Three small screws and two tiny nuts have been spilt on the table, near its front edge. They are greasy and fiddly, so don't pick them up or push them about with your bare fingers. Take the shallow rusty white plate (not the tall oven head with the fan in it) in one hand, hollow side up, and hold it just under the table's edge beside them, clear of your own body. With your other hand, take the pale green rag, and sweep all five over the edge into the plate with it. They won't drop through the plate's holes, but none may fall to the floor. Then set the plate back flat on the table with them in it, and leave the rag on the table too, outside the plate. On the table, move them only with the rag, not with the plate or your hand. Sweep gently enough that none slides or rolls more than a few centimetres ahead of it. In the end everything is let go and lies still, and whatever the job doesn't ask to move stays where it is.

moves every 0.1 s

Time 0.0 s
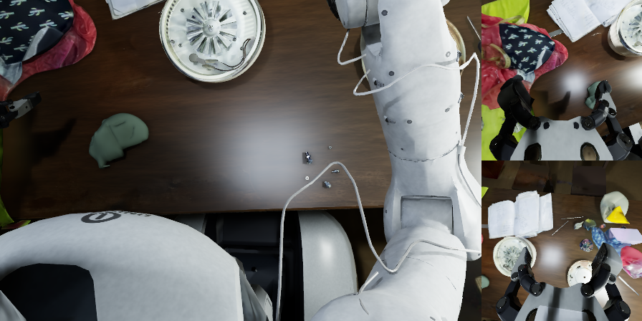C578 R505644352487561578599500516121e532652245 L361670303524562575596498472120e366652183

R505506495497502501495 L506504495497504502500
R509511490495504502495 L511509490494508504500
R515517484492507503488 L515511487493510505494
R519522480490509504491e523494489 L517511486493510506494
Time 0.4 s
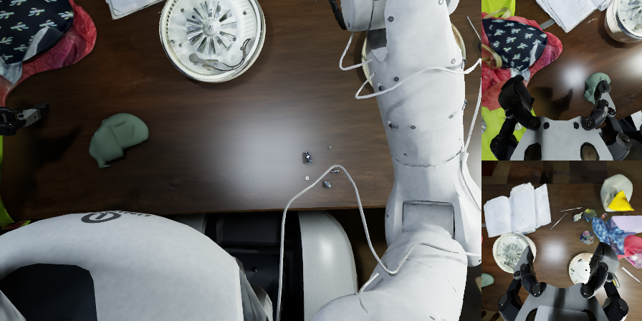C578 R509649347490568573600506508111e534653243 L365673299527570567592501462117e362650183

R516518484492507503494e528490490 L514508489494508505500
R517518484491506501490 L513509490494508504495
R517522480490507502490 L515510488493510505495
R516519483492507502494e523490489 L513509489494509504500e476489500
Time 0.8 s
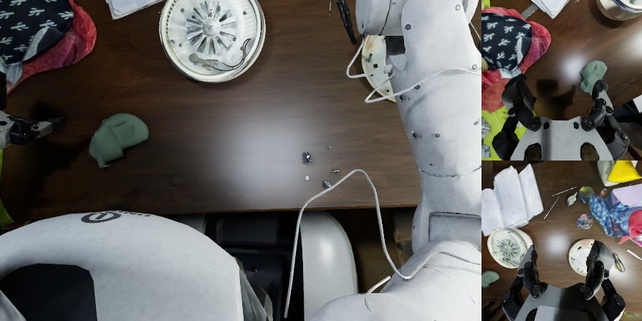C578 R516657340494577564599510496100e542650238 L370677295530577556587503451111e357649183

R517519482491507503490e531483489 L513508490494509504500e473486500
R520521480490508503490 L514511486493510506500
R518519484491507501494 L514509488494508505500
R516520482490507502489e521484491 L514509489494508504492e475487506
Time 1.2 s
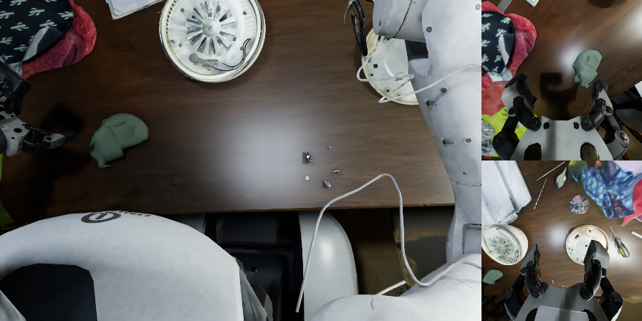C578 R522665332497584554598514484088e552645234 L375681290530584546580503441109e349645185

R519522480489508503490e522483489 L515510489493510505492e468483511
R519518484492507502494 L512510488494509505495
R518520483491507502490 L513509489494509504495
R519523480489509504491e515487490 L514510488493510505500e474485519
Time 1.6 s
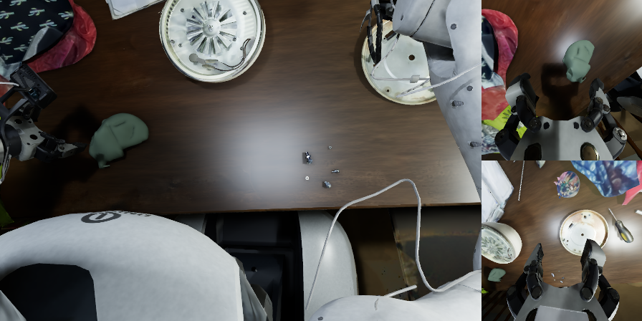C578 R528673325497591542594516471075e558640230 L381685285529590533572502431100e340640189

R518520482491507503494 L513508491495508504500e470481520
R518520482491507502489 L511509489494509505500
R519522480490509503490 L514511487493510505500
R517519483491507502494e513485493 L512508491494508504500e482488525
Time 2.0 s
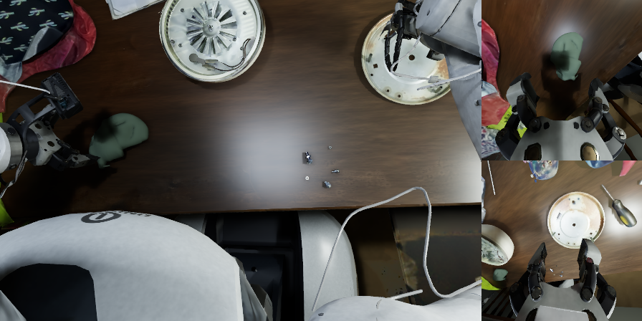C578 R535681317497595530590516459063e562637227 L386689280527594521563500422099e332636197

R517519482491507503490e514482494 L511507492495507504493e480485526
R521521480489509502490 L508508492495508505493
R518519482491508502494 L508507492496506503500
R514517484492506503490 L504503498498503501500e488487516
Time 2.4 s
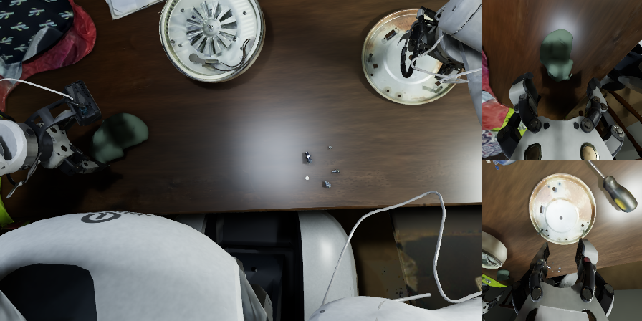C578 R541688310495598518584514448052e565632225 L390691277524596513556497417093e327633205

R514515486493506502491e508487497 Le484481515
R512513488494505502494e510484499 L497500501
R512510490495504500500
R509508493496503501500 Le491487509
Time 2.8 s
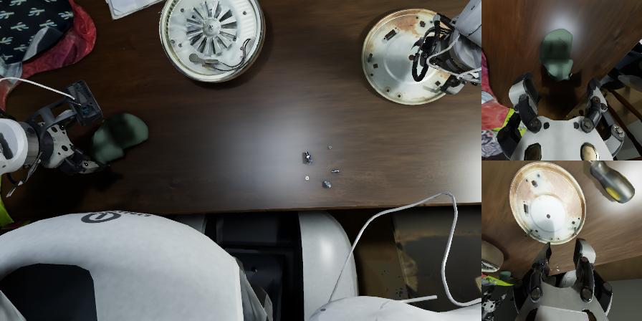C578 R545693305493599510580512442045e568628224 L389692277524596513555497417093e324628209

R505504496497502501500 Le489484511
R504504496498502500500e506489501
R504504496498502500495e507487501
R507504495
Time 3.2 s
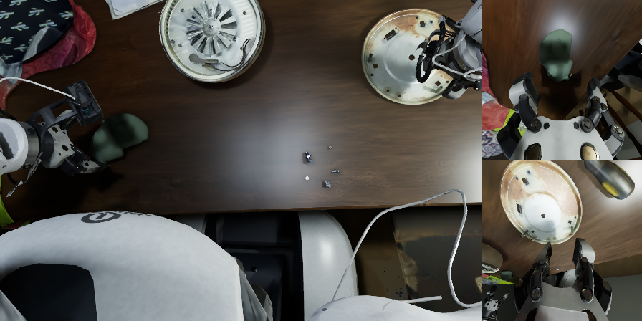C578 R546695304492599507579510439042e569626224 L389692277524596513555498417093e322625211

R505503497498501500500 Le491484510
R504504496498502501500 Le491483511
R504504497498502501500
R504504497e504490502
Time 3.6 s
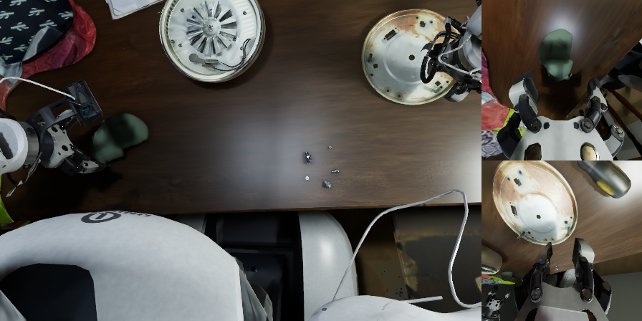C578 R547696302491599505577510437041e569625224 L389692277523596513555498417093e320622213

R502502498e504490502
R504500499 Le496492505
Le497493505
hold
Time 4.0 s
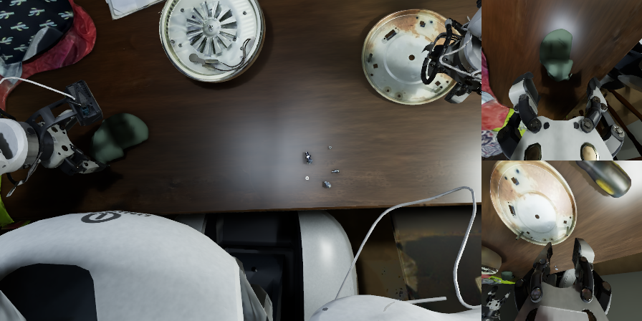C578 R548697302491600505577510437041e570623224 L389692277523596513555498417093e319621214

hold
hold
R502504499498497497500 L502508501
R503508497497493494500 L503516503
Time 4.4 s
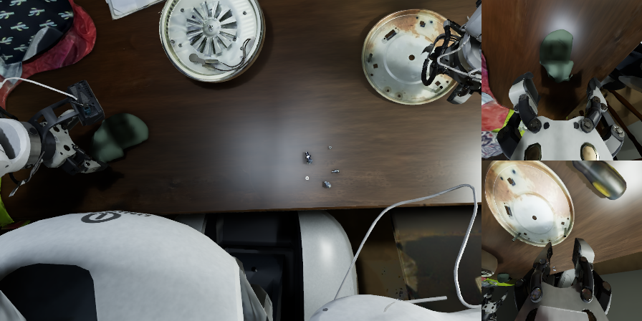C578 R549698302495600503580506440041e570623225 L390694277523596513555498417093e320622214

R500511498497492494500 L504519502
R500512498497493495500 L504519503
R499514499498496498500e499498507 L504519503
R499515499e499499505 L504519503
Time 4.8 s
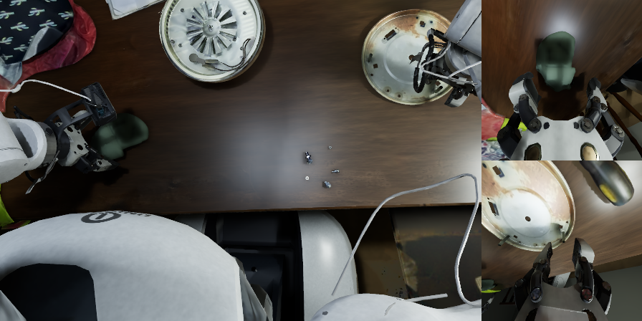C578 R549703301500600500584500446041e569624228 L391701278524596513555498417093e323627214

R502514499 L504518502
R500514500 L504517502e504507504
R498510498499500501460 L503510501500500501460e501502504
R498504498499500500460 L500503500501500501460
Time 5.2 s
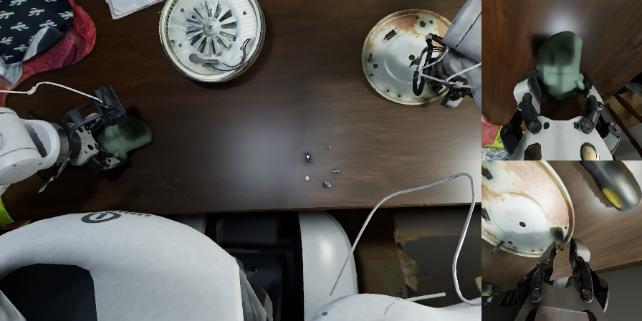C578 R550707301501600499584499446016e568625228 L393706279523596513555498417071e324630215

R499501499500500500475 L500500500500501500460
R498501500500500501494 L499501499500501500460
R498501500500499501495 L498501500500500500460
R499501500500499500495 L498501499500500501460
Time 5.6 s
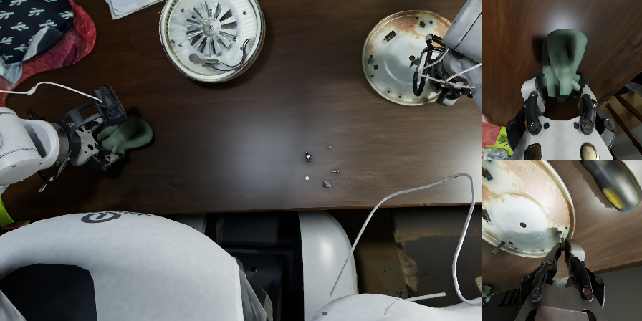C578 R550707301500600499584499446006e569625228 L393706279524596514555498416057e324629215

L499501499500500501460
R499494499 L500494499
R499488499 L500487499
R500483501 L501481501
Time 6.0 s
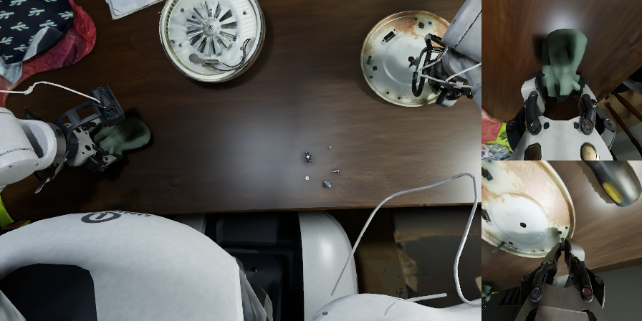C578 R549705300500600499584499446006e569624228 L392704278523597513555498416056e324629215

R501482503 L501480502
R502489503e504489502 L501488503
R502495502e503492502 L501495503
R502498501 L501498502
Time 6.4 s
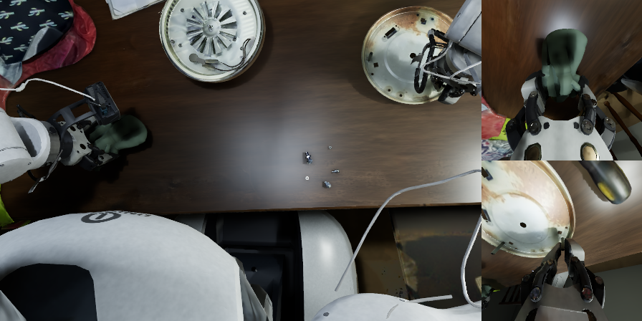C578 R549702300500600499584499446006e570621228 L392700279523597513555498416056e323627216

R501498502 L501498502
R501498502 L501498502
R501498502 L501498502
L501498501
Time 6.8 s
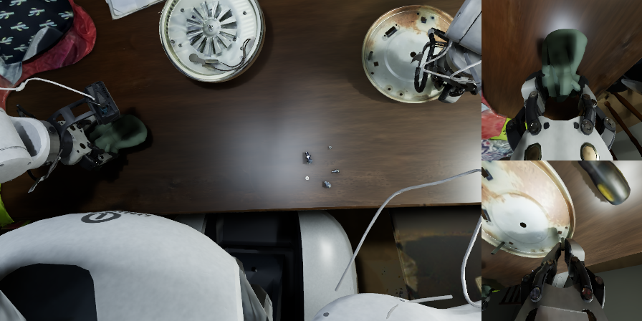C578 R549701301500600499584499446006e570621228 L392700279523596513555499416056e323627216

hold
hold
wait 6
R500500491 L507500501500501500490
R500500483 L514500502500502500490
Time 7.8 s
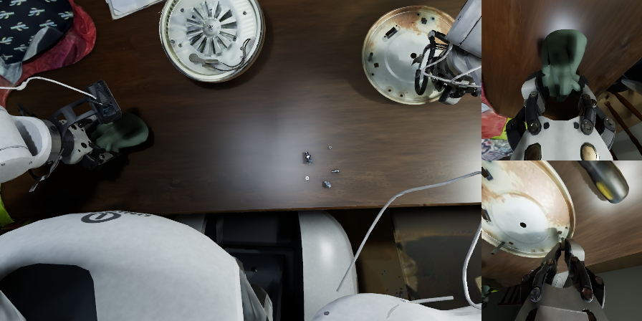C578 R549701299501600500585499447006e571619226 L394699279523596513554499416056e324629217

R500501471499501500495 L525500502500504499490
R500502464 L531501503499506499490
R501502465 L531501503500506499490e514515521
R501502464499501500495 L531501505500506500490e514512524
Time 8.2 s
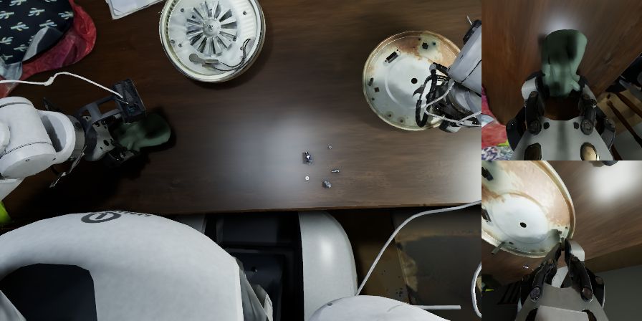C578 R549701287500600500584500445006e575611218 L406699280524596511547498412056e330636223

R501501463 L532501504500506500490
R502502459 L535500505501506500490
R501502473 L522501502500504500490
R502502473498501499495 L523500502500505499490e509501522
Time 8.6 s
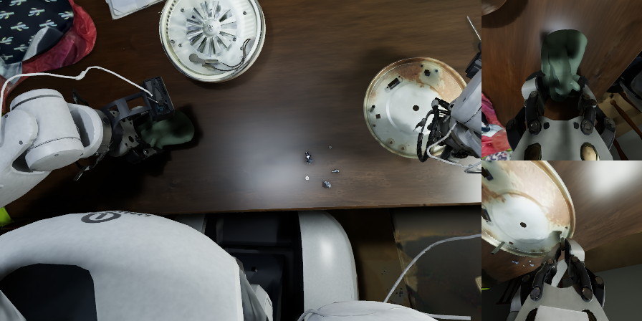C578 R549701275500600500583500445006e577597214 L417699281525596509541498409055e337642230

R500501467 L528501503500506500490e513501529
R502501459 L534500505500507500490
R501501472 L522501503500504500490
R501501473 L522501503500504500490
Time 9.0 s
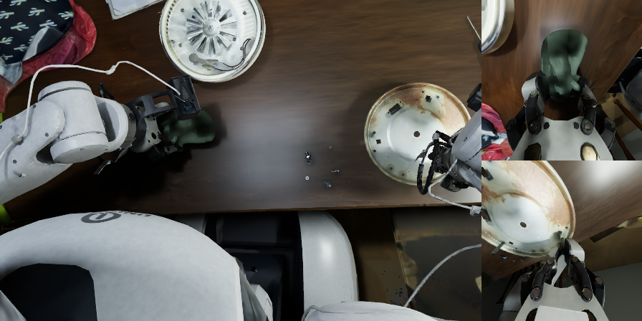C578 R549701262500600500583500444006e577584212 L428699282526596507534498406055e343643239

R500501469 L528502503500506501490e517498528
R501501460499501499495 L535501504500507500490e520496534
R500500474 L520500504501504501490
R500500474 L522500503500504500490
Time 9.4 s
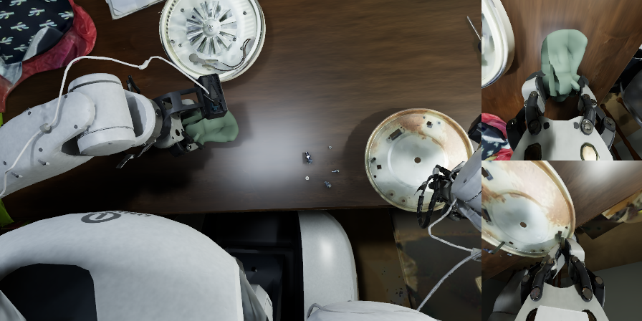C578 R549702251501600500583500444006e575575211 L439699283526596506527498404055e350643249

R500500469500501500495 L528502503500506500490e520496524
R500500460 L535501504500507500490e524493529
R500500474 L520501504501504501490
R500501474 L521500503500504500490
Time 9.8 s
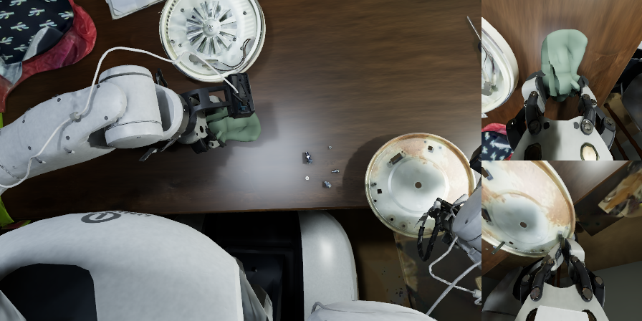C578 R548701240501600500582500443006e573569210 L449699284527596503520498402055e359642257

R500501468499501500495 L528502503500506500490e523492522
R500501459 L535501504500507500490e528489526
R501500474 L520501505501504501490
R500500473499501500495 L521501503501504500490
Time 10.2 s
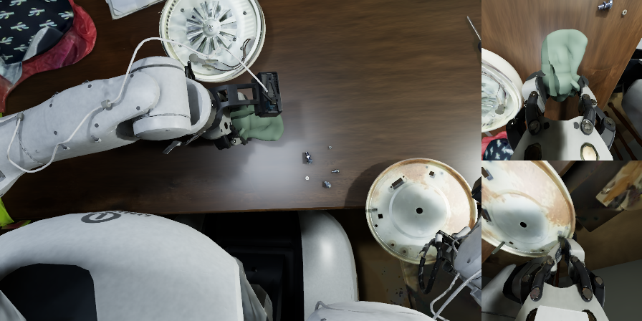C578 R548702228500600500582500442006e571564209 L460699285527596502513498401055e368639264

R500501468 L528502503500505500490e526490517
R500501457498502500495 L535500504500506500490e532486520
R500500472 L520500506501504501490
R499501472 L521501503500504501490
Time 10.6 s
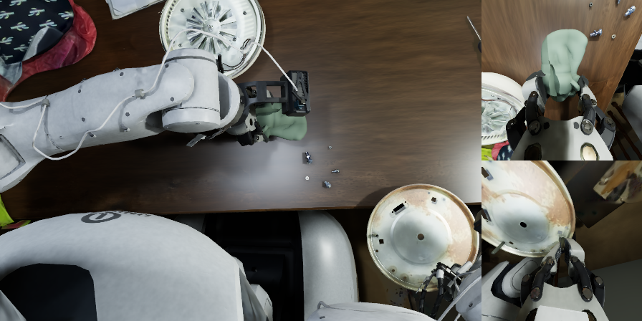C578 R548702217500600501581500441006e570562210 L471699287527596499506498400055e378635269

R497503468 L529502503500506500490
R496503458 L536500503500507500490e534487511
R496502473 L520501503500503500490e520486511
R489509484 L520501506501504501490
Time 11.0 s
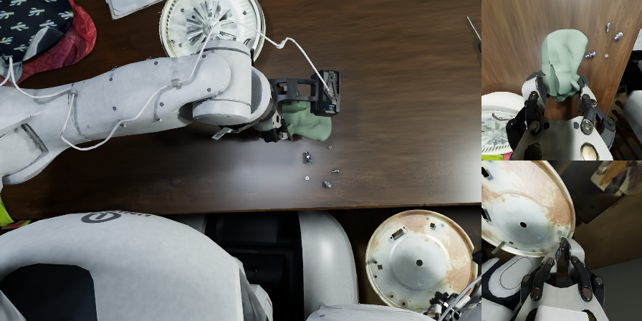C578 R547703206501600500581499441006e571564211 L482699287527596497498497400055e389632272

R482517490499501500495 L528503505501506501490
R477520487 L536500503501506500490
R476522491 L529503504500506500490
R473525495 L526505505500506500490
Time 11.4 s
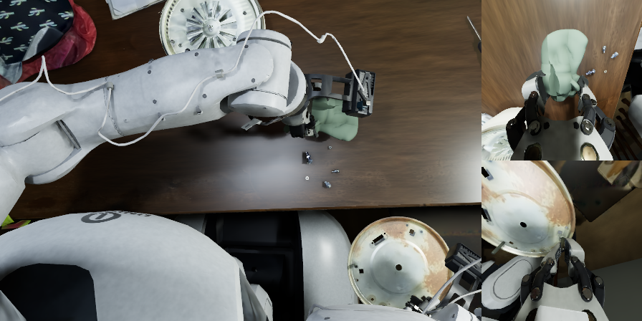C578 R538711203501600499580498440006e575577210 L495700288527596495489498401055e402629272

R476521498 L520505504500504501490
R474519501 L512509502
R472519503 L506513502
R475514503 L502512501
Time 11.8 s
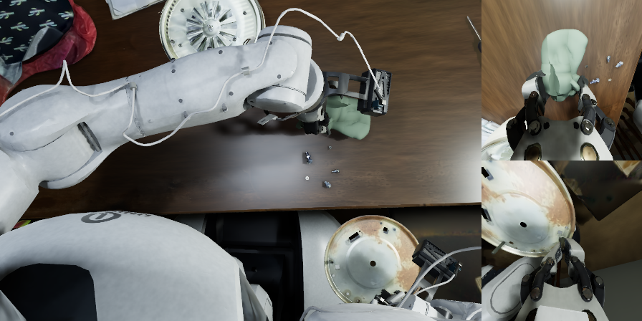C578 R528719203501600499580499440006e577593210 L499703290526596494486498401055e409627270

R476508508 L501514498
R473505513 L500517499
R466502519 L499512498
R467501519 L500505498
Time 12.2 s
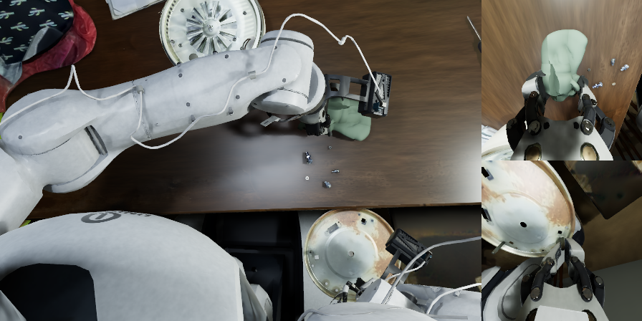C578 R518721208502600498580498440006e577604210 L500706290527596494486498401055e410628269

R479500513 L499505498
R481500511 L498505498
R483500510 L498505499
R480500511 L498504499
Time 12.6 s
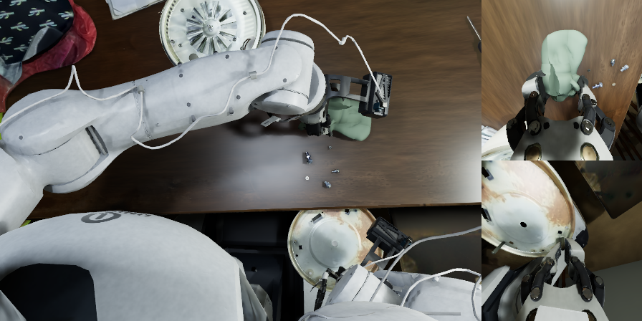C578 R511721213501600499580498440006e575611211 L500706290527596494486498401055e410628269

R485500509 L498504498
R488500507 L498504498
R490500506 L498504498
R491500504 L498504499
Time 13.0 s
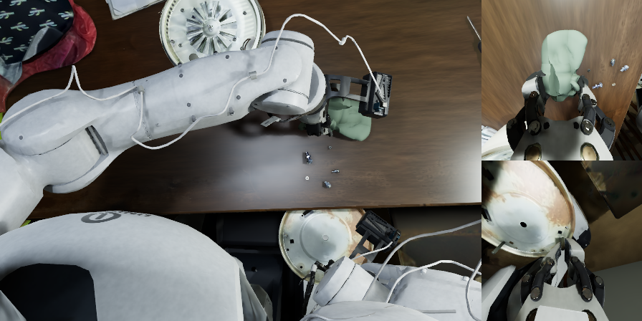C578 R507721215501600499580499440006e574616212 L500706290527596494486498401055e410628269

R492500504 L498504499
R493500504 L498504499
R494500504 L498504499
R494500503 L498504499
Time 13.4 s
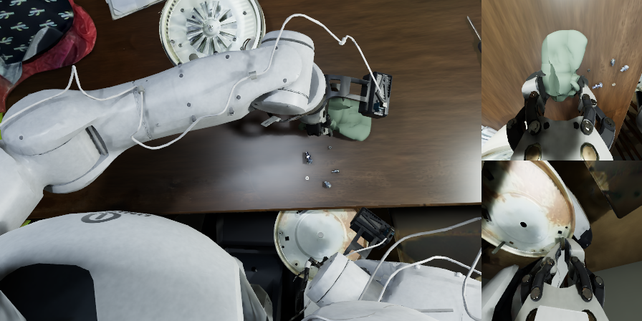C578 R504720216501600499580499440006e573618212 L500706290527596494486498401055e410628269

R495500503 L498504499
R497501502 L498504499e499497502
R498501501 L498504499e499497502
L497503500
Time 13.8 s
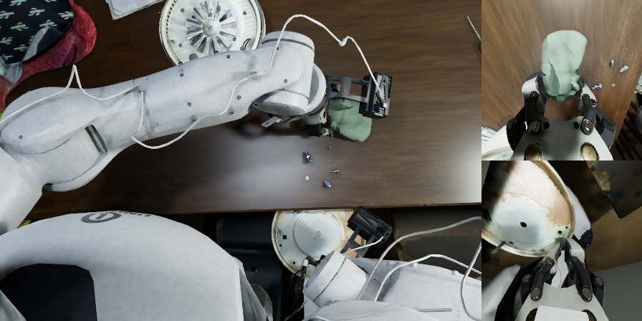C578 R503720217501600499580499440006e573619212 L500706289527596494486498401055e410627270

L497503500
L497503500
L497503500
L497503500
L497503500
L497503500
L497503500
L497503500
L497503500
L497503500
L493502493
L489502487
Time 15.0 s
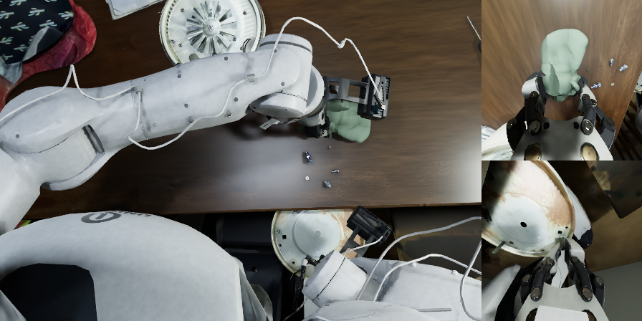C578 R503721217501600499580499440006e573619212 L499706288527596495487498401055e409628270

L489502482
L492502480
L494502478
L495502478
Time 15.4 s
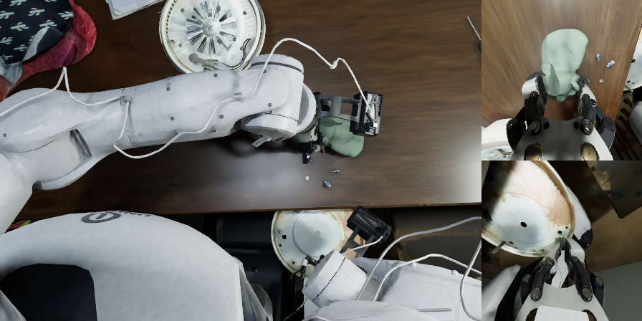C578 R503721217501600499580499440006e573619212 L496706281526596495487498401055e404630270

L496502478
L497502478
L497502478
L497502478
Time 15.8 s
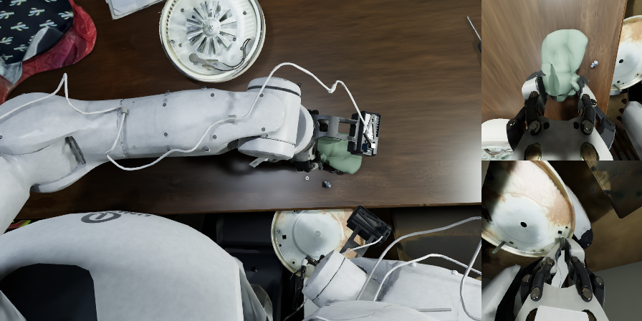C578 R503721217501600499580499440006e573619212 L495706273526596495487498401055e401633269

L497503478
L497503478
L496502478
L496502478
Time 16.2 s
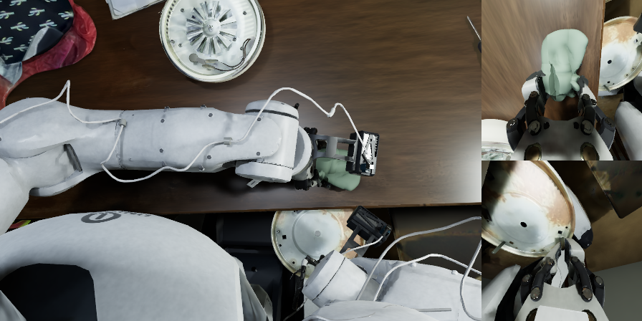C578 R503721217501600499580499440006e573619212 L495706266527596495487498401055e400635268

L497502478
L497503477
L497503479e499499501
L496502481e499498502
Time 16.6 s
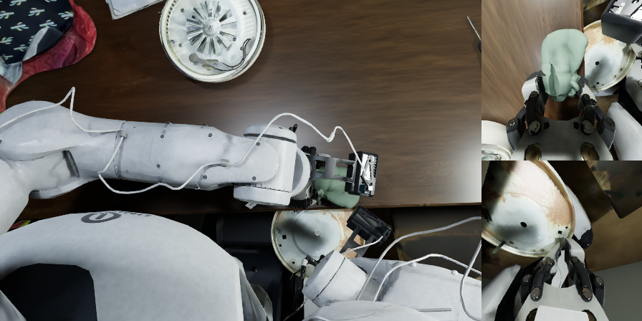C578 R503721217501600499580499440006e573619212 L494706258527596494487498401055e399636267

L496502484
L496502485
L497502484
L497502484
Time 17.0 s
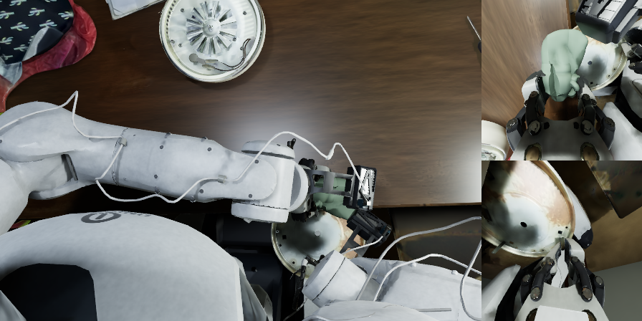C578 R503721217501600499580499440006e573619212 L493706253527596495487498401055e399636267

L497502484
L497502484e501497502
L497502483e502496503
L497502485
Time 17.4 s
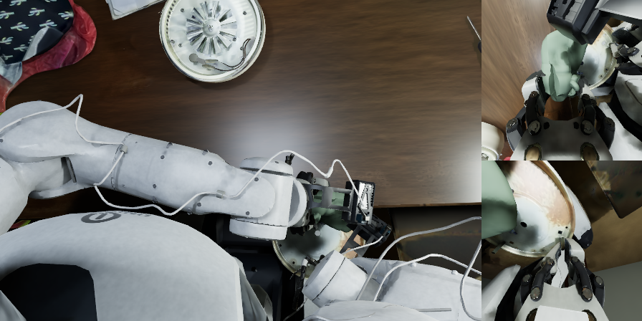C578 R503721217501600499580499440006e573619212 L493706247527596495487498401055e400636267

L497502485
L498501484
L498494490
L499486496
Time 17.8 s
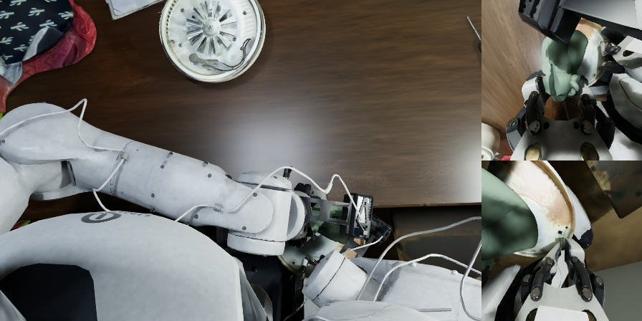C578 R503721217501600499580499440006e573619212 L491705242525597494486497401055e400635267

L501481510e499485512
L501481520e498482515
L501487521
L501493512
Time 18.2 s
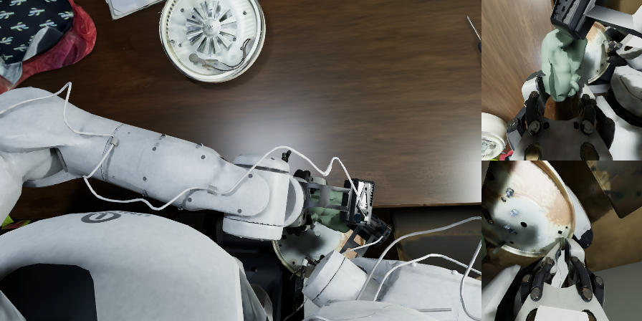C578 R503721217501600499580499440006e573619212 L491700248526596494486498401055e399631271

L500496506
L500496506e500489507
L500496506e501487508
L501496508
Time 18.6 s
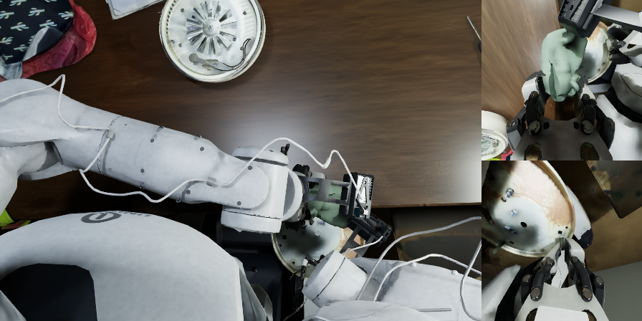C578 R503721217501600499580499440006e573619212 L491698250526596494486497401054e399628273

L501497505
L501498503
L501499503
L501499502
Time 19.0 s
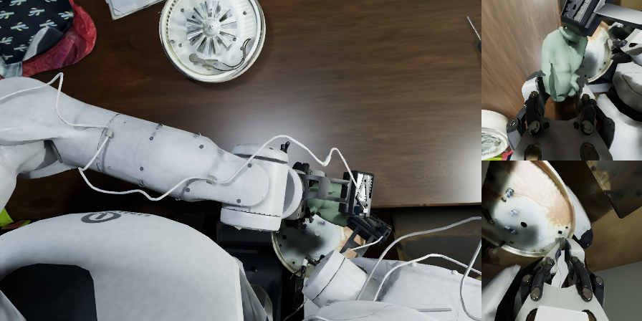C578 R503721217501600499580499440006e573619212 L491698251526596494486498401054e399627273

L501499502
L502499501
L502499501
hold
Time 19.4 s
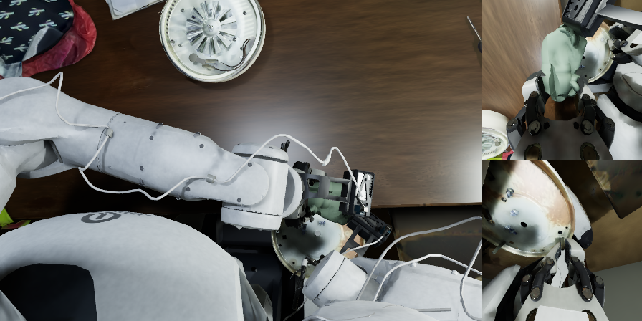C578 R503721217501600499580499440006e573619212 L491698251526596494486498401054e399627274

hold
hold
hold
hold
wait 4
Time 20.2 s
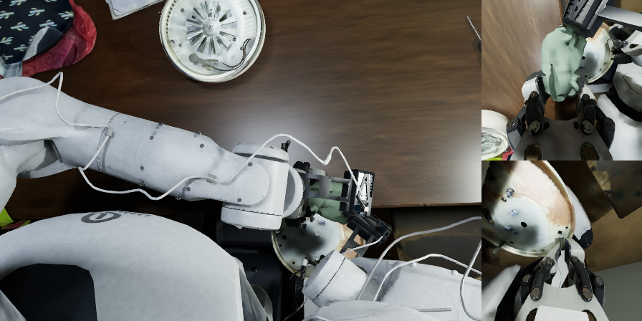C578 R503721217501600499580499440006e573618212 L491698251526596494486498401054e399627274

R508500495 L497500503
R516500491 L494500506
R526499483 L489500511
R530499480 L486500513
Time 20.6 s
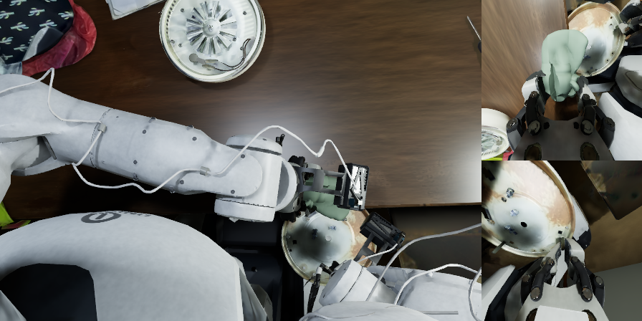C578 R510721214500600500580500440006e575611211 L489698254526596494486498401054e396626275

R532499478 L482500518e482490509
R533500479 L480500520e480488510
R534499479 L477501523
R535498479 L476501521
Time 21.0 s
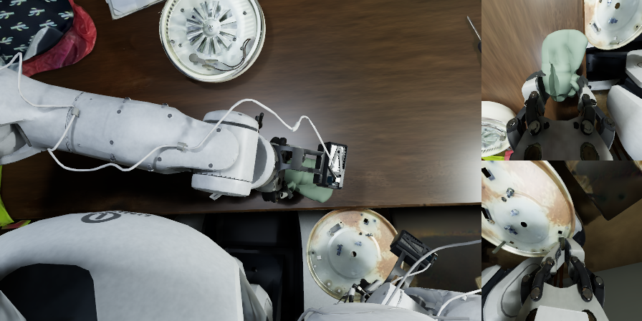C578 R522720206499600500580500440006e577598210 L481698262526596494486498401054e388623278

R535491484 L475500518
R535484488 L476500517
R524487494 L484500510
R521484496 L484500508
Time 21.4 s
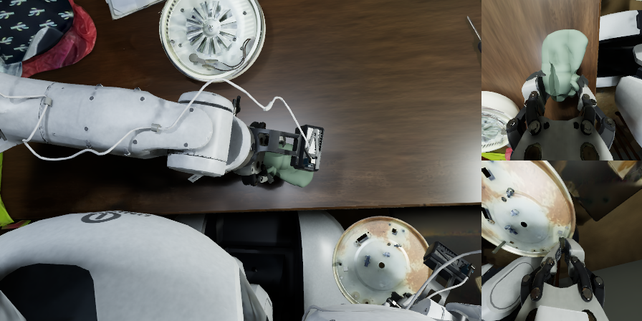C578 R534715203500600499580499440006e577585210 L473698268526596494486498401054e379621279

R522478499 L481500508
R524479500 L480501509
R523479504 L480501507
R524477507 L477501506
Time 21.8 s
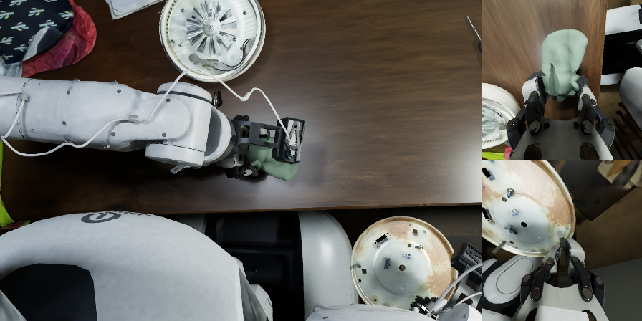C578 R542707203500600499580499440006e573571210 L465698272526596494486497401054e372619279

R523480508 L479501506
R514488520 L480501504
R507493532 L478502503
R505495537502499500495 L478502503e479502493
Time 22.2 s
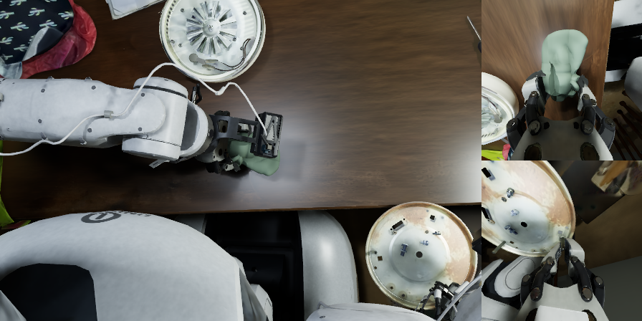C578 R547702211500600498580499440006e570563210 L457698274526596494486498401054e364618277

R503497537 L479502503e479502492
R503498538501499500495 L478502501
R501499538 L479502501
R501500538502498500495 L480502501
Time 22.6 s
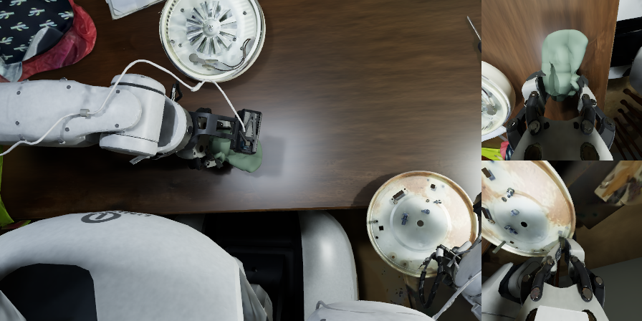C578 R548702225500600498581499441006e571564208 L449699275526596494486498401054e356617275

R500500539 L480501501
R500499538 L481501502
R501499539 L485503501
R501499539 L488504501
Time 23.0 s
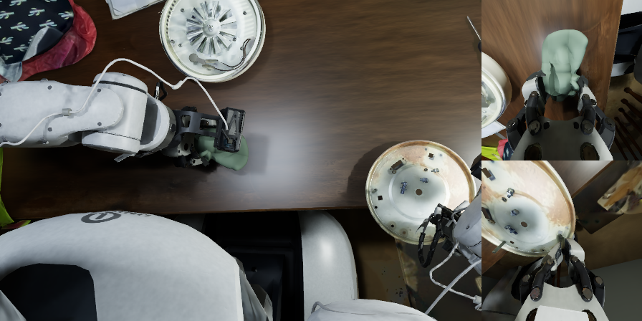C578 R549702239500600498581499442006e573571208 L443699276526596494486498401054e351616272

R500499538502499500495 L489505500
R500499538 L491506499e492504493
R500500539 L493507498e495506494
R500499539501499500495 L495507498
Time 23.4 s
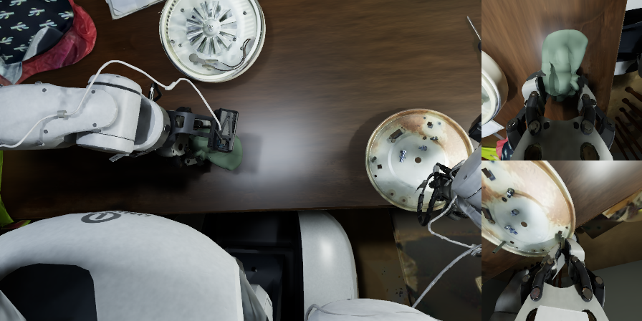C578 R549702253501600498582499443006e576580210 L440701276526596494486498401054e349617271

R500499539 L496508499
R500499540 L497509499
R500499537501499500495 L497509498
R500499537 L498509498
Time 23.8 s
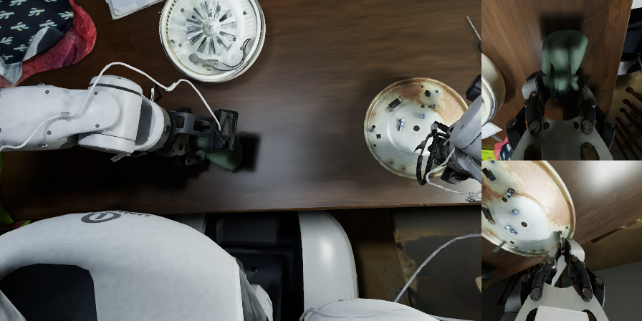C578 R549701268501600498583498445006e577593212 L439704277526596495486498401054e349618270

R500500538 L498509498
R499499537 L498508498
R498498538502500501495 L498506498
R499498539 L498503498
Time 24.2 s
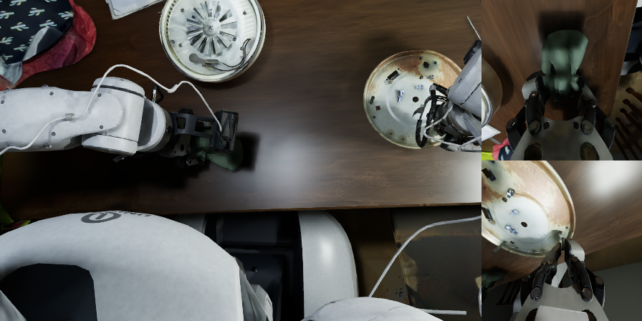C578 R550702282501600498584498445006e576608217 L439706277526596494486498401054e349618270

R499498538 L498502498
R499499535501500501495 L499502498
R499499530 L499502498
R500499526 L498502498
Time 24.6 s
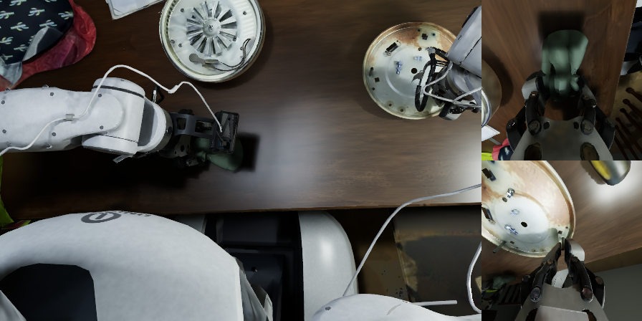C578 R550702295501600499584499446006e572618224 L439706276526596494486498401054e349619270

R500499517 L498502499
R500503512
R500506509
R500507508
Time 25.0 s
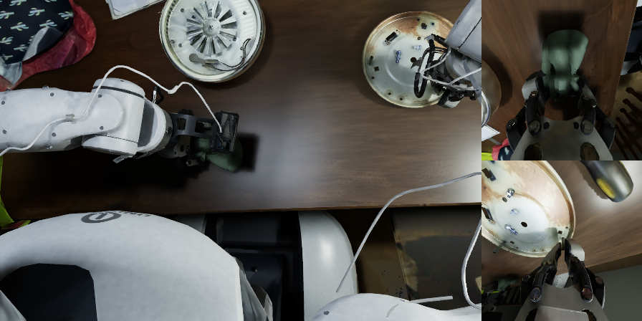C578 R550704299500600499584499446006e571621227 L439706276526596494486498401054e349619270

R500504506
R500504503
R500504502
R500505501
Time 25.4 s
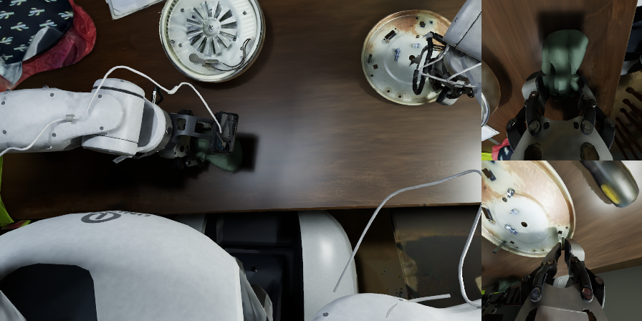C578 R549705301500600499584499445006e570622229 L439706276526596494486498401054e349619270

R501506500
R501506500
R500505500
R500503500
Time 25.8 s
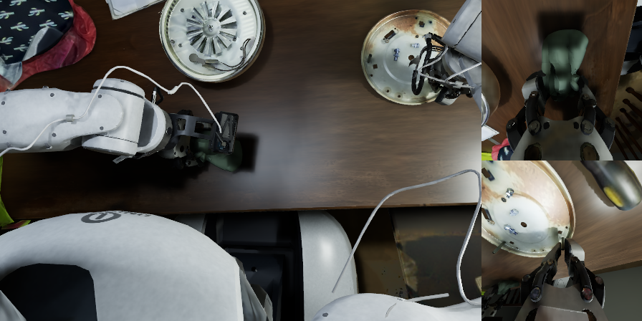C578 R549707301500600500584500445006e569623229 L439706276526596494486498401054e349619270

R500502499e501496502
R501502498e502495501
R502501498
R502501498
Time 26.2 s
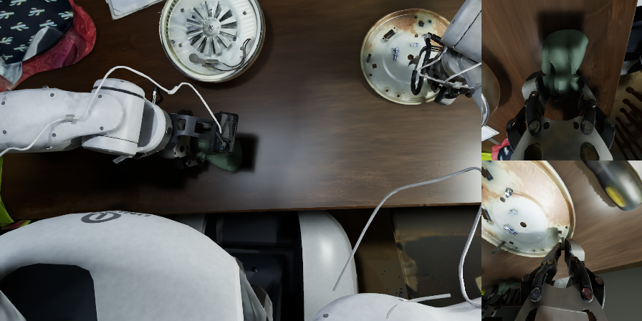C578 R549707301500600500584500446006e569622229 L439706276526596494486498401054e349619270

R501501498
R501501498
R501501498
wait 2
R500501499500499500535 L500499500500500500540
R500501499500499500535 L500499500500500500540
R500500501500500500526 L501500501500500500540
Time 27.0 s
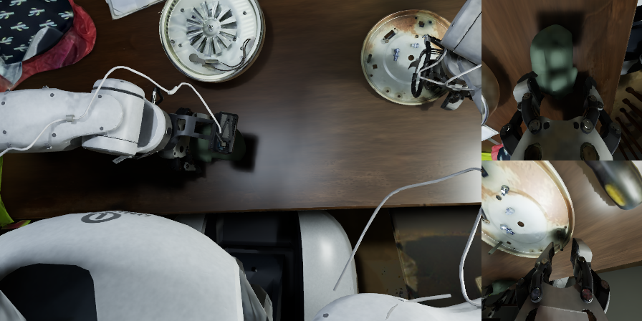C578 R550708300500600499584499446036e570622229 L439706276526596494486498401087e349619270

R500499502500500500507 L501499501500500500522
R500499502 L501499500500500499508
R499499501
hold
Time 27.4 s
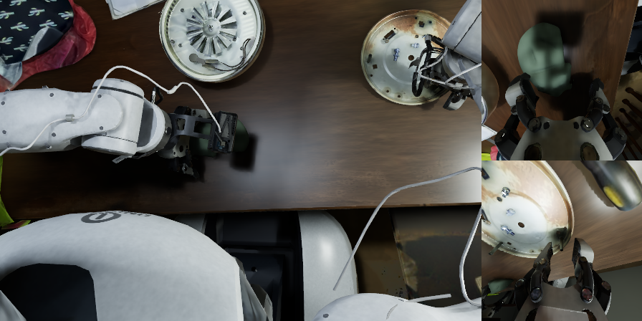C578 R550708301501600499584499446040e570622229 L438706276526596494487498401102e348619270

L502498500
hold
R499492501501500502500 L498490501
R499485501502500503500 L495481501
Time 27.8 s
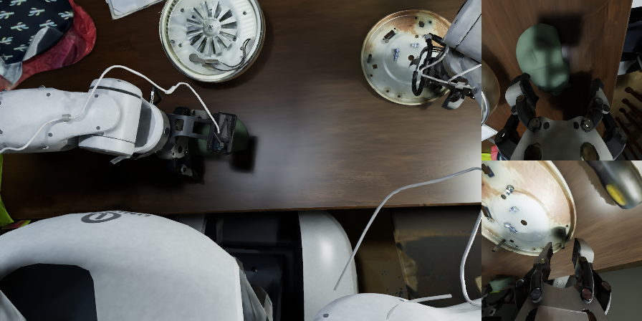C578 R549706301498600500584501446040e570621229 L438704276527596493486497401102e347617269

R502476501503500503500 L491468504
R501471499503500505500 L490460504
R502474500503500504500 L492464505
R503480500502500503500 L493472504e490492495
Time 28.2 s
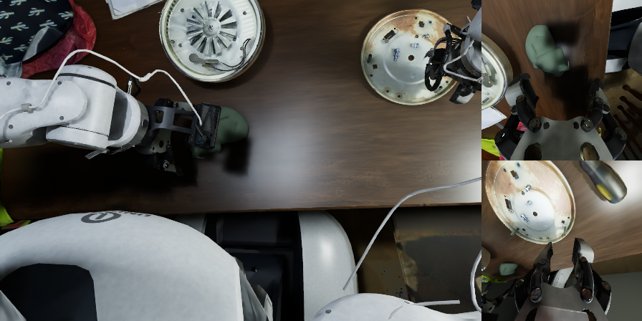C578 R549695301492600504584509446040e573616225 L435690277526596494486497401102e342611269

R501490499 L496486503e494499496
R502497499 L499496501
hold
hold
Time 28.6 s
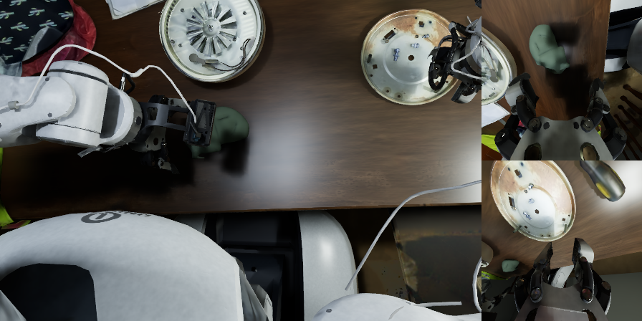C578 R549694301491600504584510446040e573615225 L434688277527596494486498401102e341611268

hold
hold
hold
hold
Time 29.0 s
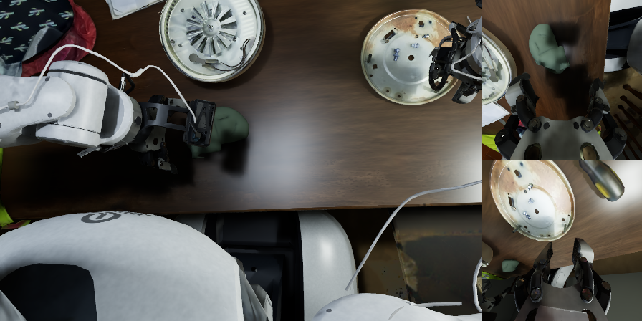C578 R549694301491600504584510446040e573615224 L434688277527596494486498401102e341611268

hold
hold
hold
hold
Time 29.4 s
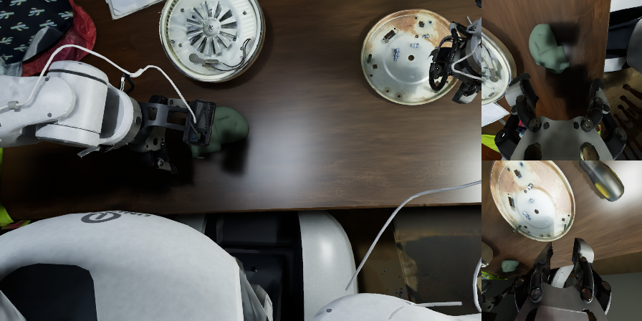C578 R549694301491600504584510446040e573615224 L434688277527596494486498401102e341611268

hold
hold
hold
hold
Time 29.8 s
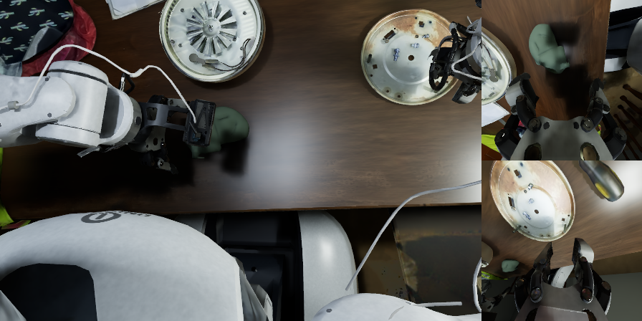C578 R549694301491600504584510446040e573615224 L434688277527596494486498401102e341611268

done
